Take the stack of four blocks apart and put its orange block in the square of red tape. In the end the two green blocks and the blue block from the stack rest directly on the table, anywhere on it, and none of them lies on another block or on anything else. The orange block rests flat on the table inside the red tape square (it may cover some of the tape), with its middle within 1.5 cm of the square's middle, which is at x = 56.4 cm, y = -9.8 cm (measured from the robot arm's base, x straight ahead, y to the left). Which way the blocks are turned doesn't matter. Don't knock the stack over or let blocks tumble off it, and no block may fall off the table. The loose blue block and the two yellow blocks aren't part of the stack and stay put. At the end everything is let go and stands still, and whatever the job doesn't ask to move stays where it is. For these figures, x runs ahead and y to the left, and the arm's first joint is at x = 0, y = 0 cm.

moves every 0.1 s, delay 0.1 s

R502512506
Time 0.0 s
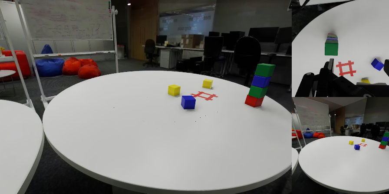C523 R628482393493600496418492443088e685419287

R505525513501501499500
R507536519501502498500
R510542522501502497500
R511544523501501496500
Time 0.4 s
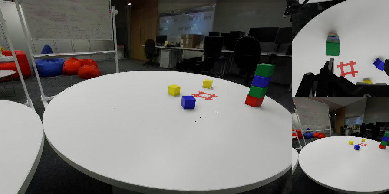C523 R628490396493600496417492444088e684417290

R512544523502501496500
R512543523502501496500
R512543522502500496500
R510530516502500497500
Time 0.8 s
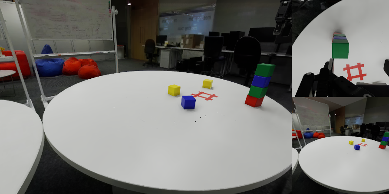C523 R630503402496600498416495446088e680414295

R509528514
R509525513
R509524513502499498500
R509518510
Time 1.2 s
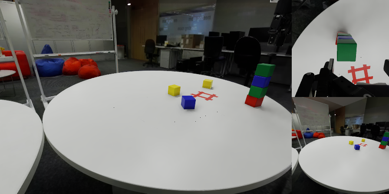C523 R631510405497600498415496447088e678412299

R508516508
R507514507
R506513506502499498500
R506513506
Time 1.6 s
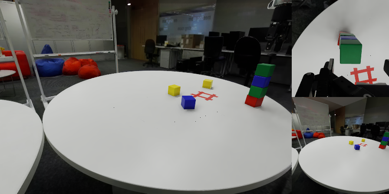C523 R632515407498600498415497447088e676411302

R506512505
R506511505
R507510505
R507509505
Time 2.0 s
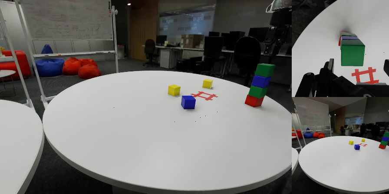C523 R632519407499600499415498447088e675411303

R506506505
R506504504
R506502503
R506501503
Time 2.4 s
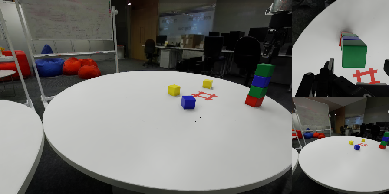C523 R632521408499600499415498448088e674410305

R506500503
R506500503
R504500502
R503500501
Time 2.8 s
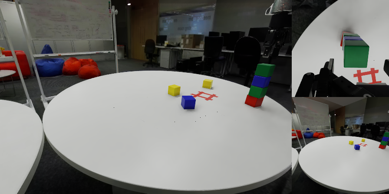C523 R633521408499600500415499447088e674410305

hold
hold
hold
hold
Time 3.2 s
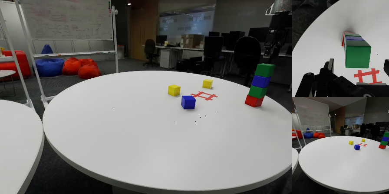C523 R634521409500600500415500447088e674410305

hold
R498510500
R497518500500501500500
R496525500
R497521500
R498520501
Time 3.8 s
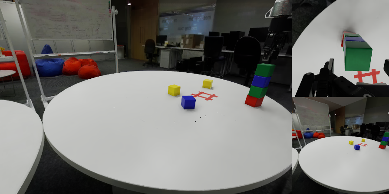C523 R633525408499600501416500446088e673410306

R498516502
R498515502
R498514501
R498513501
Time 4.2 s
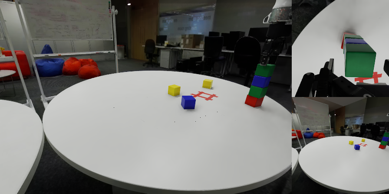C523 R633529408499600501416500446088e672409309

R498512501
R498512501
R498511501
R498508501
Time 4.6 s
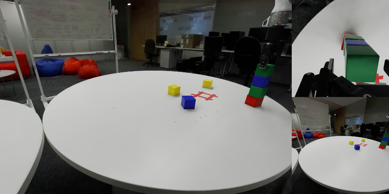C523 R633533408500600501415500447088e670409311

R498505501
R497503501
R497502501
R497502501
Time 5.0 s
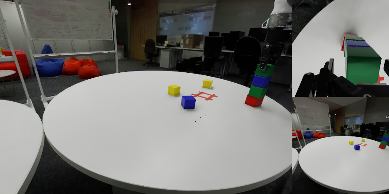C523 R633534408500600500415500447088e670409312

R497501501
R497500501
R497499501
R497499501
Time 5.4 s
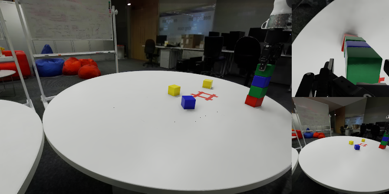C523 R633534408500600500415500447088e670409312

R498499501
hold
hold
hold
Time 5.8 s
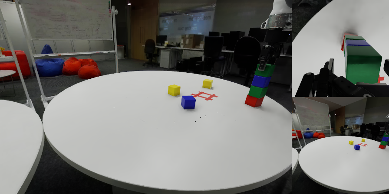C523 R633534409500600500415500447088e669409313

hold
hold
hold
hold
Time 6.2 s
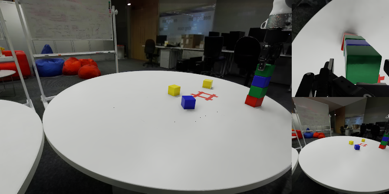C523 R633534409500600500415500447088e669409313

R500500499500500500460
R500499499500500500460
R500499499500500500460
R500500499500500500460
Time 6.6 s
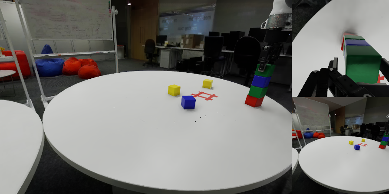C523 R633534409500600500415500447070e669409313

R500500499500500500460
R500499499500500500460
R500500499500500499460
R500500499500500499460
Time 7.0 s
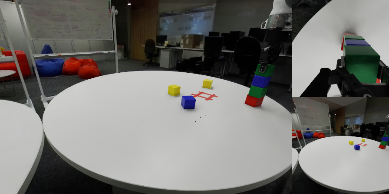C523 R633534409500600500415500447051e669409313

R500500499500500499460
hold
hold
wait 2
R501485499
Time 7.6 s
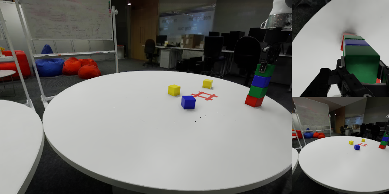C523 R632534409500600500415500448051e669409312

R502470500
R489468497
R476472494
R465484489
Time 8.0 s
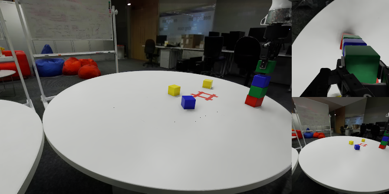C523 R631529408501600499415500447051e670409311

R459495486
R457503485
R457507486
R458512488
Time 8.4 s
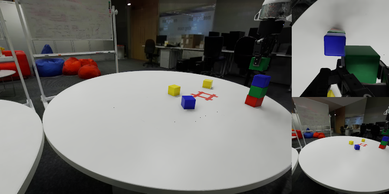C523 R619527404502600500415502447051e670409309

R458515490
R459521494
R460525495
R464532497
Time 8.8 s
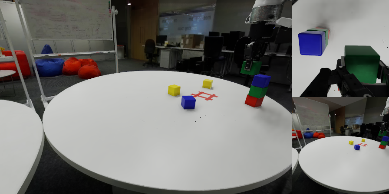C523 R608531398502600500415502447051e666409313

R468536498
R474541500
R478544501
R483547502
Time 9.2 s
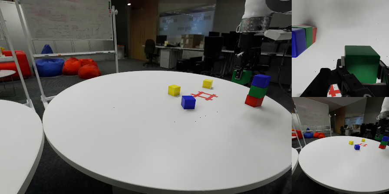C523 R599540396502600500415502447051e659408320

R487549503
R491550503
R495548503
R497536503
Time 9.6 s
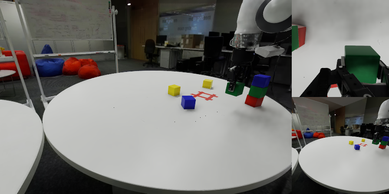C523 R596554396502600500415502447051e650409329

R498532503
R497527504
R497524504501501503490
R497522504
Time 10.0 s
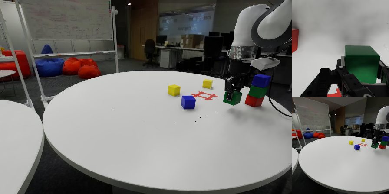C523 R596563395502600499415501447051e643412336

R498519504
R498516505
R498513506
R498512506
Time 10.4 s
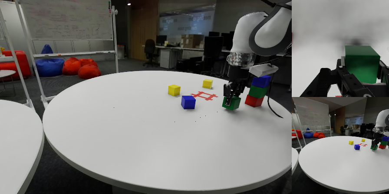C523 R596569395502600499414501448051e639414340

R498511506
R498511506
R499509506
R499507506
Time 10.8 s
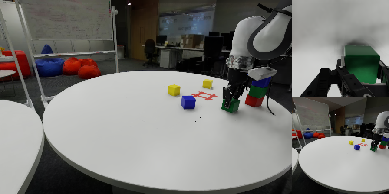C523 R595571395502600499414501449051e637415342

R499505506
R500505506
R500505506
R500505506
R501504505
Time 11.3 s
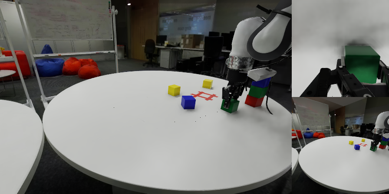C523 R595572396500600500414500449051e637415343

R501504504
R502504503
R502504503
R502504503
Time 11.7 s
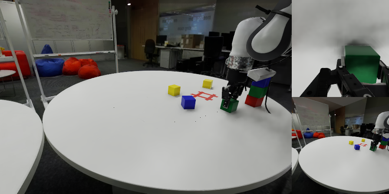C523 R595572396500600500415500448051e636415343

R502504502500499500537
R502504502500499500537
R502504502500499500537
R502503502500500500530
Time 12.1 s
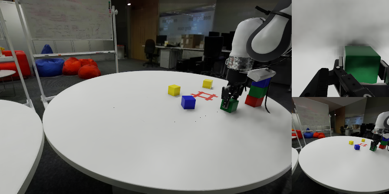C523 R595573396500600500415500447067e636416343

R501500503500500500520
R501497503500500500511
R501496502
R502496500
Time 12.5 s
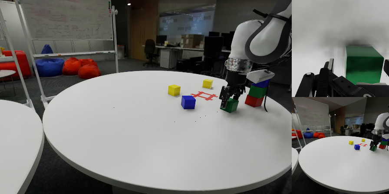C523 R595574397500600500415500447087e635416344

R502497499
R502497498
R502497498
R501497498
R501497498
R502497498
R502476498
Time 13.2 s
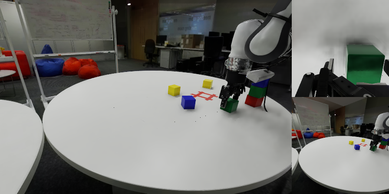C523 R595573397500600500415500447087e636416344

R502454498
R502436499
R504425500501501500500
R511423502502502500500
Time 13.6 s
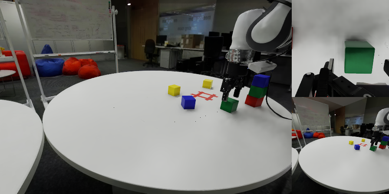C523 R594560397500600498415499448087e644412335

R519426503502503500500
R531437507502504499500
R540448510502504499500
R545465513502504499500
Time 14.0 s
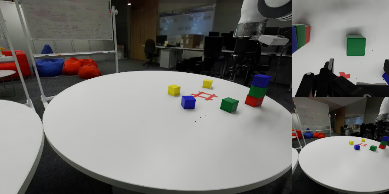C523 R600539398499600498413498450087e658408321

R548479513502503499500
R548491513502503498500
R548498514502502498500
R534501510
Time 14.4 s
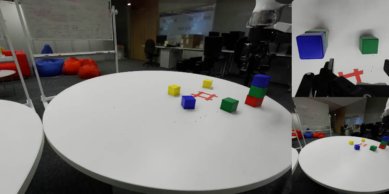C523 R612533401498600498412498453087e666408314

R531502510
R528503510502501498500
R528502511
R522502509
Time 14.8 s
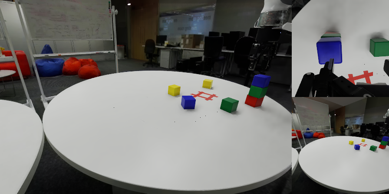C523 R621533404499600499411498455087e668409312

R519503509
R517504508
R516504508502500498500
R515504509
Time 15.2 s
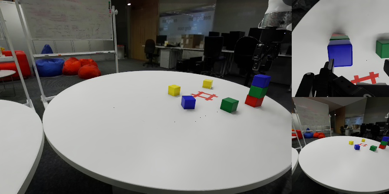C523 R625534405499600498411498455087e668409312

R514504509
R514504509502501499500
R514505509
R513505509
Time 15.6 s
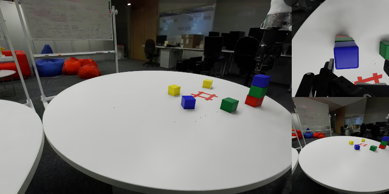C523 R629534405498600498410498457087e669409312

R509504509502500498500
R506504508503499498500
R505503508503499498500
R504503508503499498500
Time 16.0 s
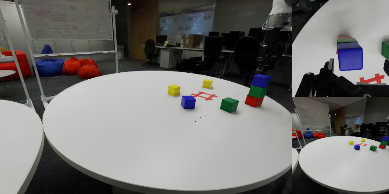C523 R630535406498600498410497457087e669409312

R504503508503500498500
R503503507
R502503505
R501503503
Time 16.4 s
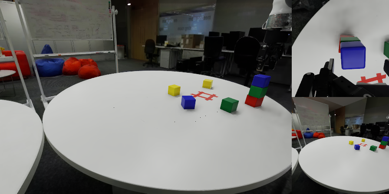C523 R631535407499600500411499455087e669409312

R500503502
R499502501
hold
hold
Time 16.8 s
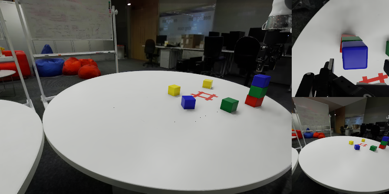C523 R632536408500600500410500456087e668409312

hold
hold
hold
hold
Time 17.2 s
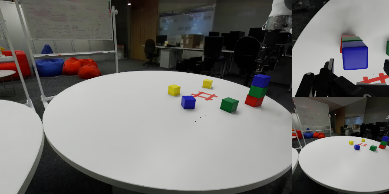C523 R632536408500600500410500457087e668409313

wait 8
R501509500499496500500
R502516501499494500500
R503521502499492500500
R504523503500491501500
R504519502500492501500
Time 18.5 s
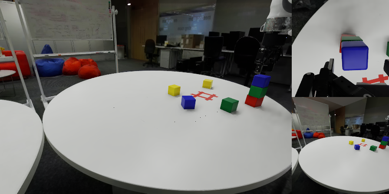C523 R631538408501600500411501454087e667408315

R504517501500494501500
R504514500500495501500
R503514499500496501500
R503514499500497501500
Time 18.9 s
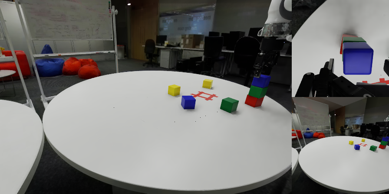C523 R631542409501600500413501451087e665408319

R503514499500497501500
R504514499500497502500
R504511499500497502500
R504508499500497502500
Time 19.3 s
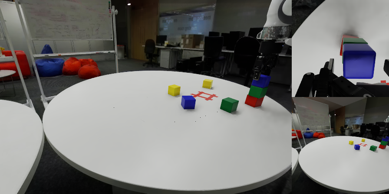C523 R631545409501600500413501451087e664408321

R503505499500497502500
R502504498500497502500
R502503498500498502500
R502503498
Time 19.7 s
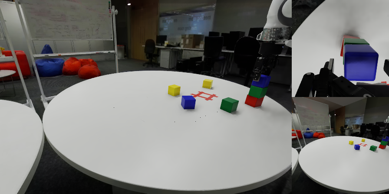C523 R632546409501600500414501449087e663408322

R501502498
hold
R498500499
R498499499
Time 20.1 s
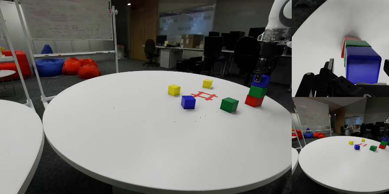C523 R633547408500600500414500449087e664408322

R498499500
hold
hold
hold
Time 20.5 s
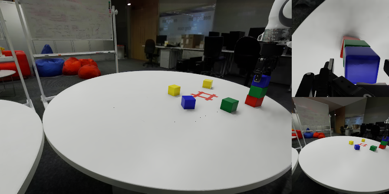C523 R632547408500600500414500449087e664408322

R500499500500500500460
R500499500500500500460
R500499500500500500460
R500499500500500500460
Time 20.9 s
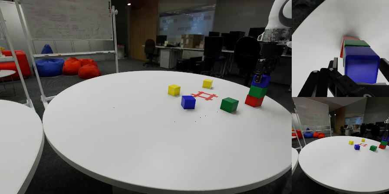C523 R632547408500600500414500449070e664408322

R500499500500500500460
R500499500500500500460
R500499500500500500460
R500499500500500500460
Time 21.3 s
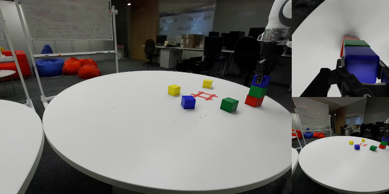C523 R632547408500600500414500449051e664408322

R500499500500500500460
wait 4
R500484500
R500470500
R503467513
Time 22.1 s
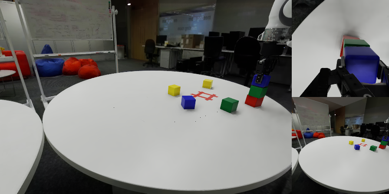C523 R632546408499600500414500449051e664408321

R507469526
R511480537
R515492543
R517502547497500497490
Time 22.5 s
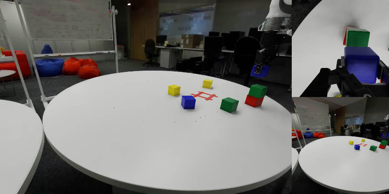C523 R632536415497600502414499449051e666408319

R517509550497500497490
R516518550497500496490
R515525549497500496490
R513535544497500496490
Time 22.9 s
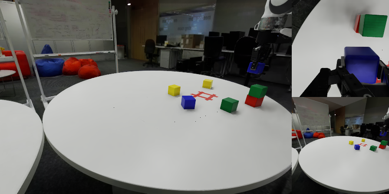C523 R635536427497600502414499449051e661409327

R512542541498500497490
R511549534499500497490
R510554529499500497490
R510556522499500497490
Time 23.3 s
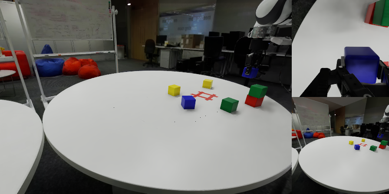C523 R637545436498600500414498449051e653412340

R509555518
R507542513
R506538510
R504533509
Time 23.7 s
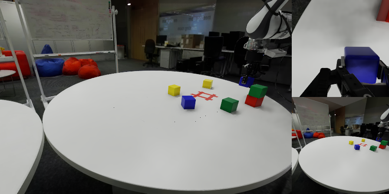C523 R638558439499600499414499449051e647416351

R504531507
R504529506
R505527506
R504524506
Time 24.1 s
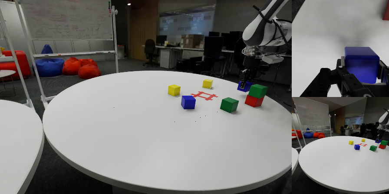C523 R638565440499600499414499449051e644419356

R504521506
R504520505
R504519504
R504519504
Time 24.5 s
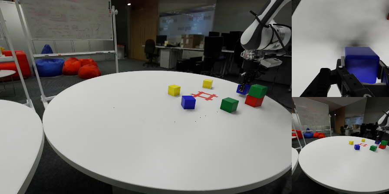C523 R638568440499600499414499448051e642421359

R504517504
R504514504
R504511504
R504510504
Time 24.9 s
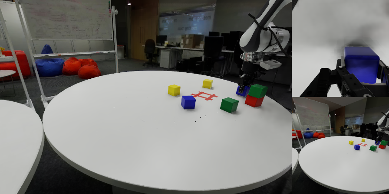C523 R638571440500600499414499448051e642422360

R503509504
R503508503
R502506502
R502505500
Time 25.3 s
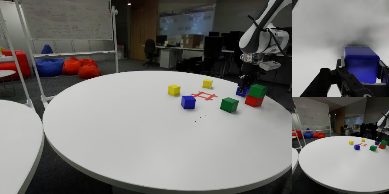C523 R639572441500600500414500449051e642423361

R501505499
R501505499
R501505499
R501505499500500499537
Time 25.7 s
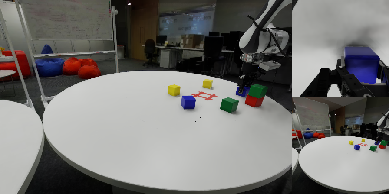C523 R639572441499600500414499449051e642423362

R501505499500500499537
R501505499500500499537
R501503499500500500529
R499498500500500500520
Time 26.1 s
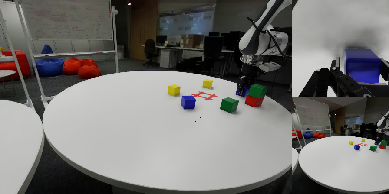C523 R639574441500600500414500449072e641424363

R499495500500500501511
R499494500
R499495499
R499495498
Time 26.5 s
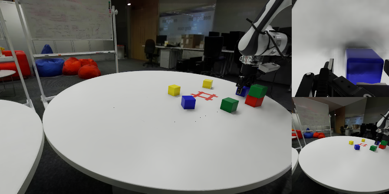C523 R639574442500600500414500449088e641424363

R499496497
R499496497
R500497496
R500498495
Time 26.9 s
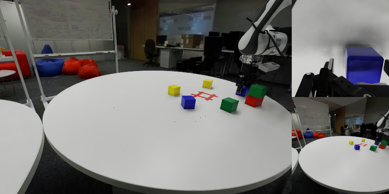C523 R639573442500600500414500449088e641424363

R500499495
R500477496
R500455497
R499440493
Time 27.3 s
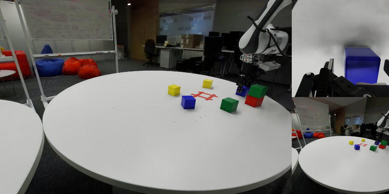C523 R639571441499600499414499448088e642422361

R500432487
R497442474
R495456464501502497500
R494473457501502497500
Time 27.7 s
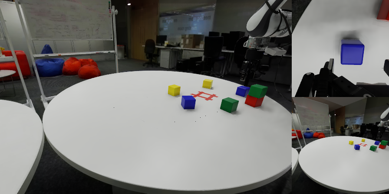C523 R638553439498600499415497447088e649415349

R493484455501502497500
R493491454501503498500
R493494456501503498500
R495495469501503498500
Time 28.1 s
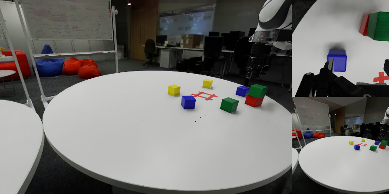C523 R636548426498600498415498447088e655410337

R495496473502502498500
R494497477502502498500
R494498478502502498500
R494498484502502498500
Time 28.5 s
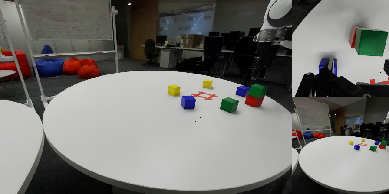C523 R634547416498600498415497447088e660409329

R495499487503502498500
R495500490503502498500
R495501491503502498500
R495502493503502498500
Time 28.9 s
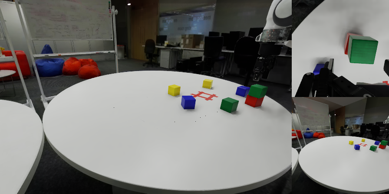C523 R634547412498600497415497447088e662408326

R495502495503502498500
R495502496503502498500
R495502496504502498500
R496501498504502498500
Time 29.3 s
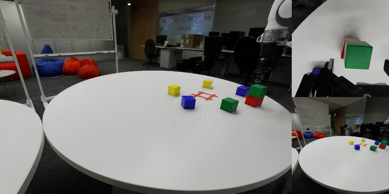C523 R633548408498600497415497447088e663408324

R496500501504502498500
R497500503503502498500
R497500505503502498500
R497500505503502498500
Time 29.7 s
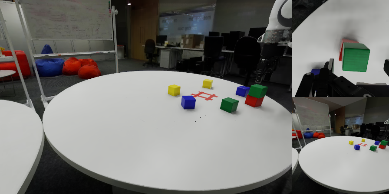C523 R633548407499600497415497447088e663408323

R497500505503502498500
R497500505503503499500
R498501503502502499500
R499501502
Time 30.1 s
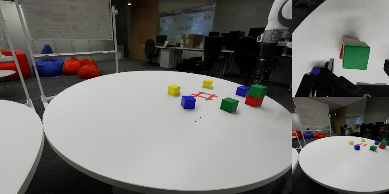C523 R632548408500600499415500447088e663408323

hold
hold
R502501501
R502501501
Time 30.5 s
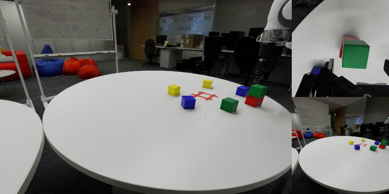C523 R632548408500600500414500448088e663408323

hold
hold
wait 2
R500510500500502500500
R501517500500503500500
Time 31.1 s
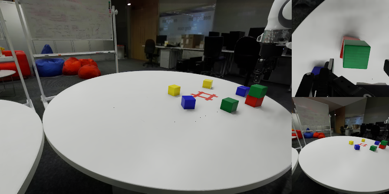C523 R632548408500600500414500448088e663408324

R501522500500504500500
R500522500499504500500
R499516500499504500500
R498513500499503501500
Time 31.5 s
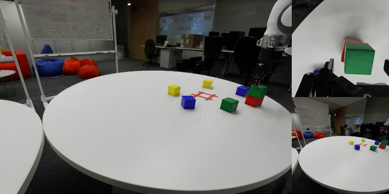C523 R633554408501600501413501450088e660409327

R497511500499503501500
R497511500499502502500
R497511500
R497512500
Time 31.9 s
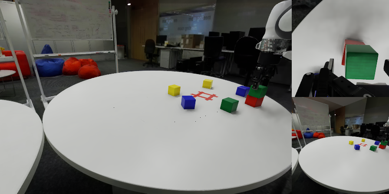C523 R633556408501600501413501451088e658409330

R498511500
R498508500
R499505500
R499503500
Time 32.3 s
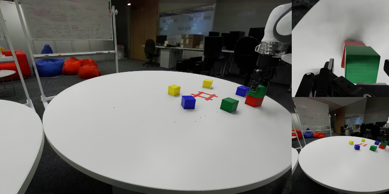C523 R633559408501600501412501452088e657409332

hold
hold
R498501500
hold
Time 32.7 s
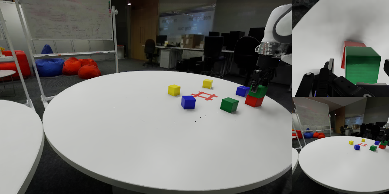C523 R633559408500600500412501452088e656409333

hold
hold
hold
hold
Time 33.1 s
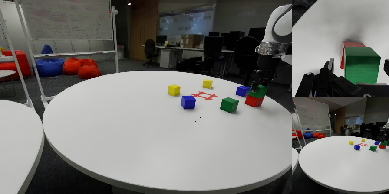C523 R632559408500600500412500452088e656410333

hold
R500499501500501499460
R500499501500501499460
R500499501500501499460
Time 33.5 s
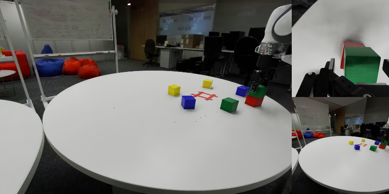C523 R632559408500600500412500452075e656410333

R500499500500501499460
R500500500500501499460
R500500500500501499460
R500500499500501499460
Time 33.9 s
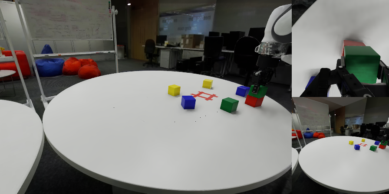C523 R632559408499600500412500452051e656410333

R500500499500500499460
R500500499500500499460
hold
hold
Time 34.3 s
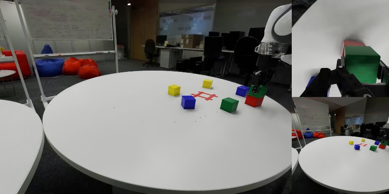C523 R632559409500600500412500452051e656410333

hold
hold
R501485499
R501470499
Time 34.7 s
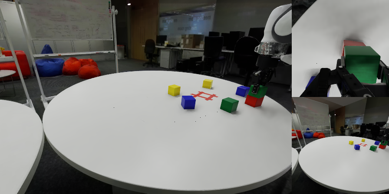C523 R632559408500600500412501452051e656409333

R503465512
R506463525
R510469536
R514478541
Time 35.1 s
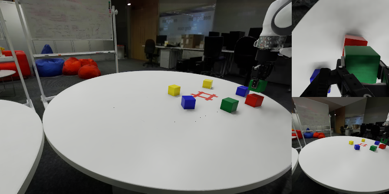C523 R632552412501600500412501453051e658409330

R515485544
R515491546
R514495548498498502490
R513497549498498502490
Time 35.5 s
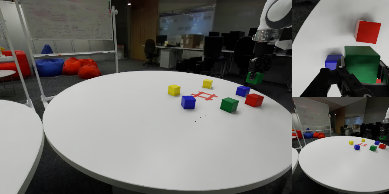C523 R635546424502600502411502454051e657410333

R513498550498498502490
R512498550498498502490
R512498551499498502490
R512498551499498502490
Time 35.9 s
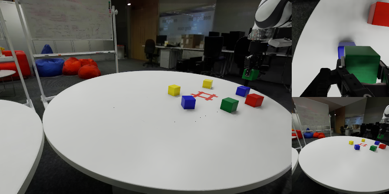C523 R638545437502600501411502454051e653412341

R513500551499498502490
R513503551499497502490
R513509550499497502490
R512515549499497502490
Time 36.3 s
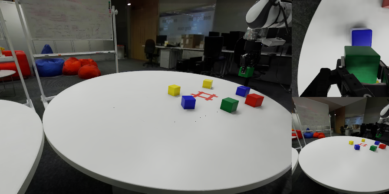C523 R641545451502600501411502454051e648416351

R511524544499498502490
R509531541499498502490
R506538533499498503490
R504540528500497503490
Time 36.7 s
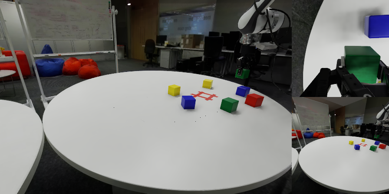C523 R644553462503600499411502454051e643423362

R503531522501497503490
R503527518502498503490
R502523515502498503490
R502520513502498504490
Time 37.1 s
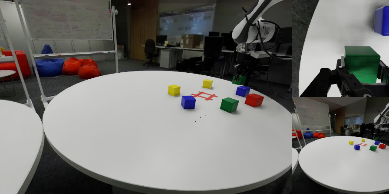C523 R644562465503600498411502454051e641429369

R503518511503498504490
R503515511503498504490
R503512510503498503490
R503510509503498503490
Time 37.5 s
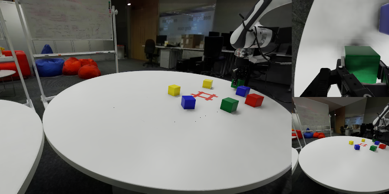C523 R644569466503600497411501454051e640432373

R502508509503498503490
R502508508503498503490
R503508508503498504490
R503506508503498504490
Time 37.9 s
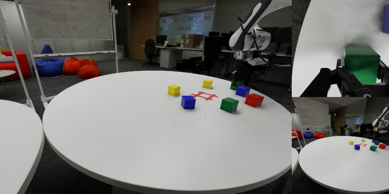C523 R644571466503600498411502454051e640434374

R504506508502498503490
R504506507502498503490
R504506507502498503490
R504506507502498503490
R504506507502498503490
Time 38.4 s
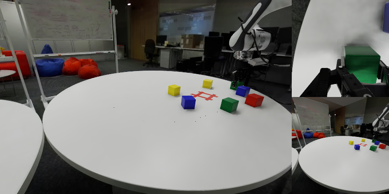C523 R644571466502600498412501453051e640434374

R504506506502498502490
R503505504
R502505502
R501505502
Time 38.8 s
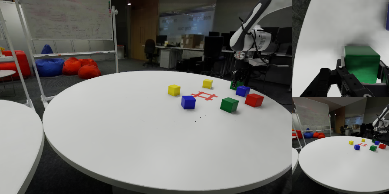C523 R645571468500600499412500453051e641434375

R501505501
R501505501501499500537
R501505501501499500537
R501505501501499500537
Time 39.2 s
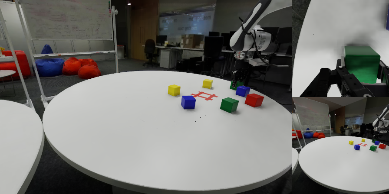C523 R645572468500600499412500453055e641434375

R501502501500499500529
R500497501500500501520
R500493502500500501511
R500492501
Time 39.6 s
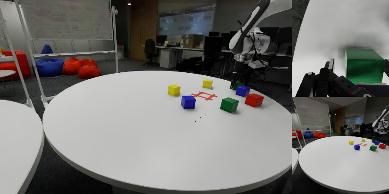C523 R645575468501600500412500452087e640436376

R499494499
R499495496
R499496495
R499496495
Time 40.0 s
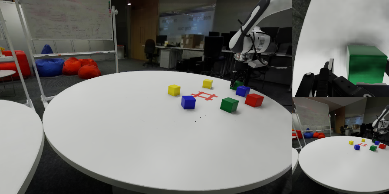C523 R645574469500600501412501452088e640436376

R499497495
R500498496
R500500496
R501478497
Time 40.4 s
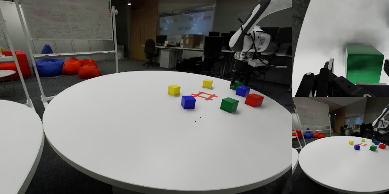C523 R645573469500600500412500452088e641434375

R501456498
R498453486
R497458473
R495474459
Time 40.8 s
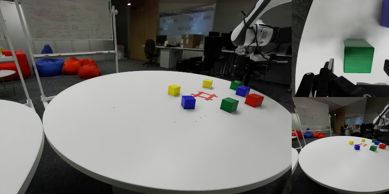C523 R644564468497600499412497452088e642431371

R494488451500501497500
R493496450501502496500
R494498452502502496500
R494498454503502496500
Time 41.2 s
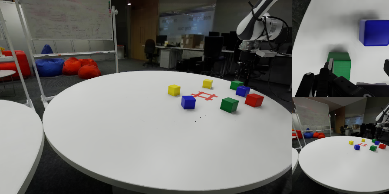C523 R641559455497600497413496451088e644423362

R494497455503503496500
R494496457503503497500
R494496457503503497500
R494496458504502497500
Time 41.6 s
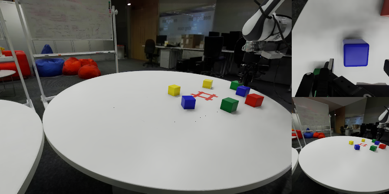C523 R638560441498600497413496451088e646418354

R493496458504502497500
R492496458504502498500
R491496459504503498500
R494495473504503499500
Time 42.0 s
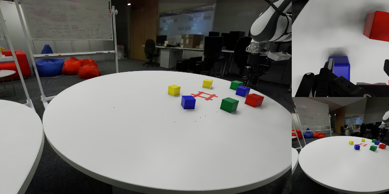C523 R636560427499600497413498451088e649414346

R495495476504503499500
R495496479504503499500
R495497480504502499500
R495498487504502499500
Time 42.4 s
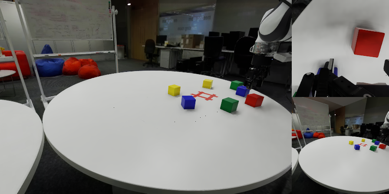C523 R634560418499600497413498452088e652411340

R495498490504502499500
R496499493504502499500
R495500494503502499500
R495500495503502499500
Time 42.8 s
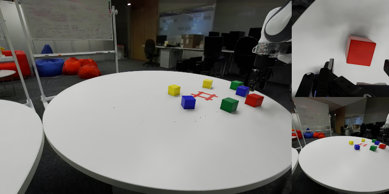C523 R633560412499600497413498451088e654410337

R495500496504502499500
R495500497504502499500
R494500497504503499500
R494499498504502499500
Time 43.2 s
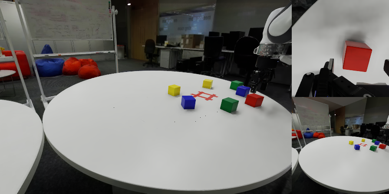C523 R633561409499600497413498452088e654410336

R494498502504502499500
R495497504504502499500
R495497506503502499500
R495497507503502499500
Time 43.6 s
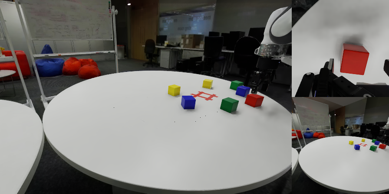C523 R633561407499600497412498452088e655410335

R495498507503502499500
R496498507503502499500
R496498506503502499500
R498499505
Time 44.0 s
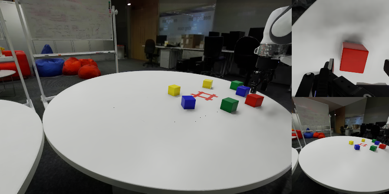C523 R632561408500600499412499452088e655410335

R500499503
R501500502
R502500502
R502500501
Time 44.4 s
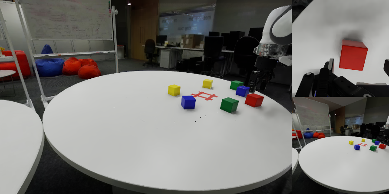C523 R631560409500600500412500453088e655410335

hold
hold
hold
hold
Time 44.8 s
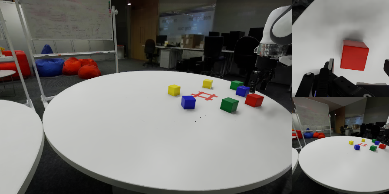C523 R632560409500600500411500454088e655410335

R502506502500507500500
R505512504500513500500
R505519504500512500500
R503524502499508500500
R502525501499505500500
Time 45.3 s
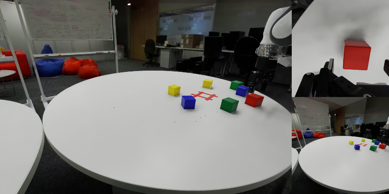C523 R633562410500600501408500462088e653410337

R500521501499503500500
R499518501
R498516501
R498515501
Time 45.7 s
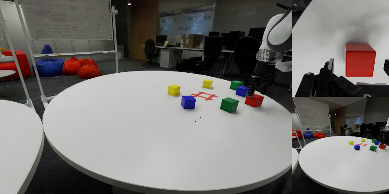C523 R633566410500600501406501465088e650412340

R498516501
R498517502
R499515502
R500513502
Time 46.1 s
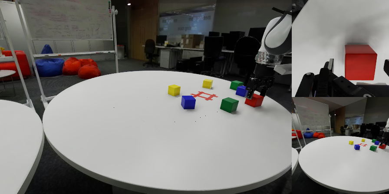C523 R633569409500600501406501466088e648413343

R500510502
R500507502
R500506501
R500506501
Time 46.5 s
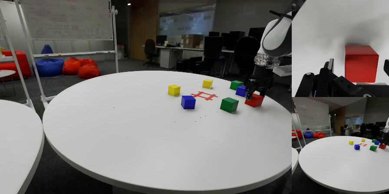C523 R633570410500600501406501465088e647413344

R501506501
R502504501
R502503501
hold
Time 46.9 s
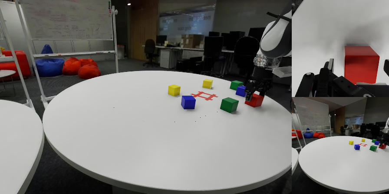C523 R633572410500600500407500464088e646414346

hold
hold
hold
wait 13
R500499499500500500460
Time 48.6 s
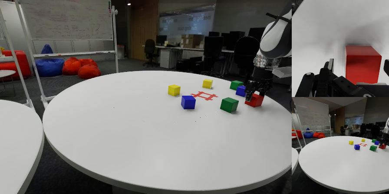C523 R633572410500600500407500464088e646414346

R500499499500500500460
R500499499499500500460
R501500498499500500460
R501500498499500500460
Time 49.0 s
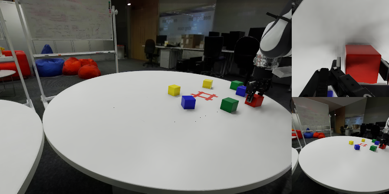C523 R633572410500600501407500464060e646414346

R501500498499500500460
R501500498499500500460
R501500499499500500460
R501500499499500500460
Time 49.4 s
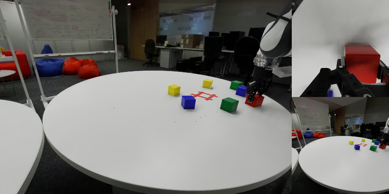C523 R633572410500600501407500464050e646414346

hold
hold
hold
hold
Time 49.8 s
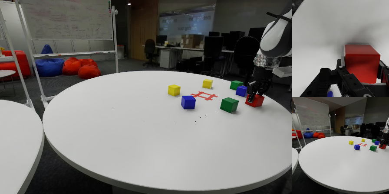C523 R633572410500600500407500464050e646414345

R500485500
R500470501
R490459508501497500490
R479451514502496500490
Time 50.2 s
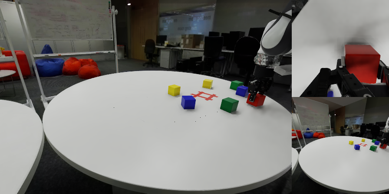C523 R633567410500600498407499463050e649413342

R467459520502495500490
R460470523502494499490
R458484525502493498490
R457494527501493497490
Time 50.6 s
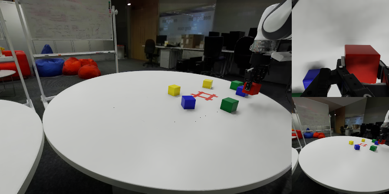C523 R624556415498600499410497456050e652410336

R456500529501493497490
R455505531500493497490
R454508532500493498490
R453510532500492498490
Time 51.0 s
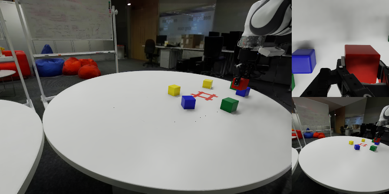C523 R614553420498600500413499450050e649411338

R453512533500491498490
R453513533500491498490
R453515533500491498490
R453517532500491498490
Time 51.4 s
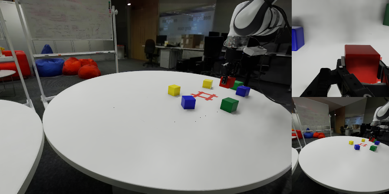C523 R602554427499600500417499444050e641415345

R455523531500491499490
R457527529500491499490
R467525523500493499490
R474529518500494498490
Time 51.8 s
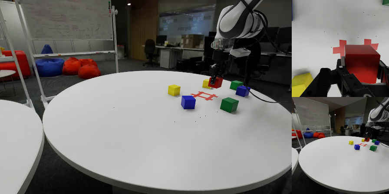C523 R590558435499600500423499436050e634420352

R480531514500495499490
R483531512500495499490
R485528511500496499490
R487526510501497500490
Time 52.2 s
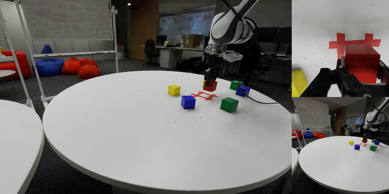C523 R587563436500600499425499434050e630424356

R489523509
R491522508
R492520508
R492520508
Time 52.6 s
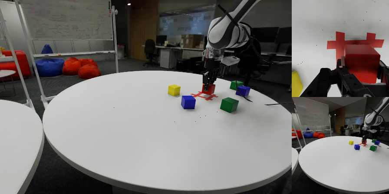C523 R586567437501600498426499433050e627426358

R492520508
R492518508
R492515508
R492513507
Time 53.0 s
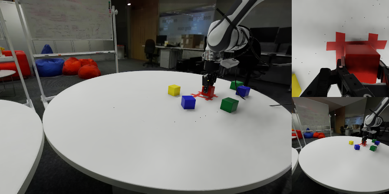C523 R586570437501600498426499432050e626428359

R492511507
R492510507
R494509506
R496507504
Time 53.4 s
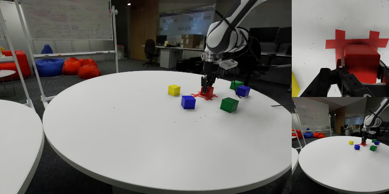C523 R585571438500600499427500432050e625429360

R498505502
R500505500
R501505499
R501505499
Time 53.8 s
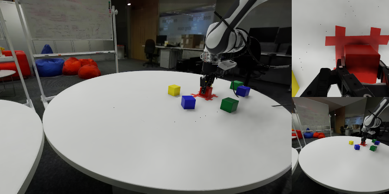C523 R584572439500600500427500432050e625429361

R501505499500500500537
R501505499500500500537
R501505499500500500537
R501503499500500499530
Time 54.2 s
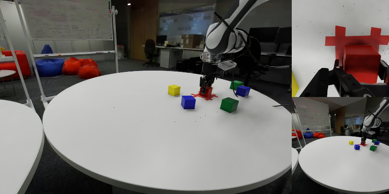C523 R584572439500600500427500432063e625430361

R500499499500500500520
R500496500500500500512
R499495500
R500496499
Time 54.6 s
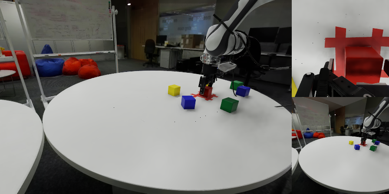C523 R584574439500600500427500432087e624430362

R501497498
R501497498
R501497498
R501497498
R501497498
R501498497
R502479497
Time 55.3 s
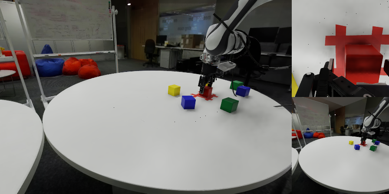C523 R584573440499600501427500432087e625430361

R502460497
R502439497
R504426498
R506443498
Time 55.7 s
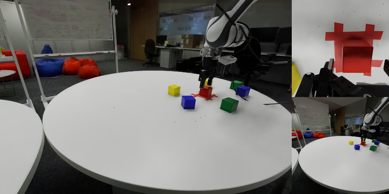C523 R583560439498600499427498432087e628425357

R506466497
R506489497501501497500
R506503497501501496500
R506508499501501496500
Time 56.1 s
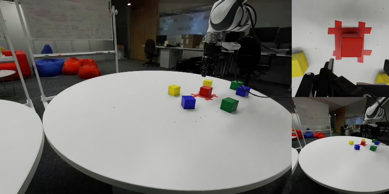C523 R583550439497600499427497431087e633420352

R505506501501501496500
R503505502501501497500
R501503503
R500502503
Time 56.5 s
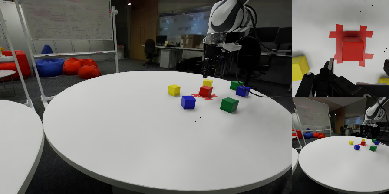C523 R585551438500600499427499431087e633420352

R499501503
R499500504
R498500504
R498500503
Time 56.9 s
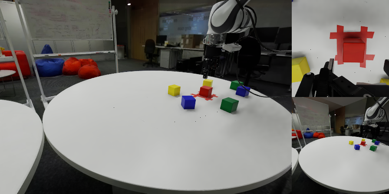C523 R585551438500600499427500432087e632421352

R498500502
hold
hold
hold
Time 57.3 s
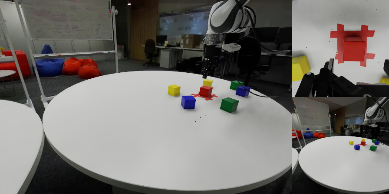C523 R584551439500600500427500432087e632421352

hold
hold
hold
hold
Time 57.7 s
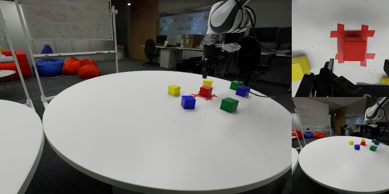C523 R584551439500600500427500432087e632421352

hold
hold
hold
hold
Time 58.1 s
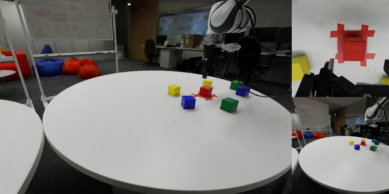C523 R584551439500600500427500432087e632421352

hold
hold
hold
hold
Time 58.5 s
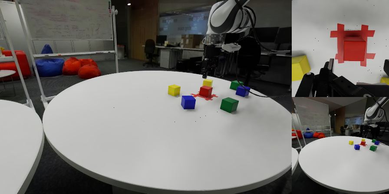C523 R584551439500600500427500432087e632421352

done
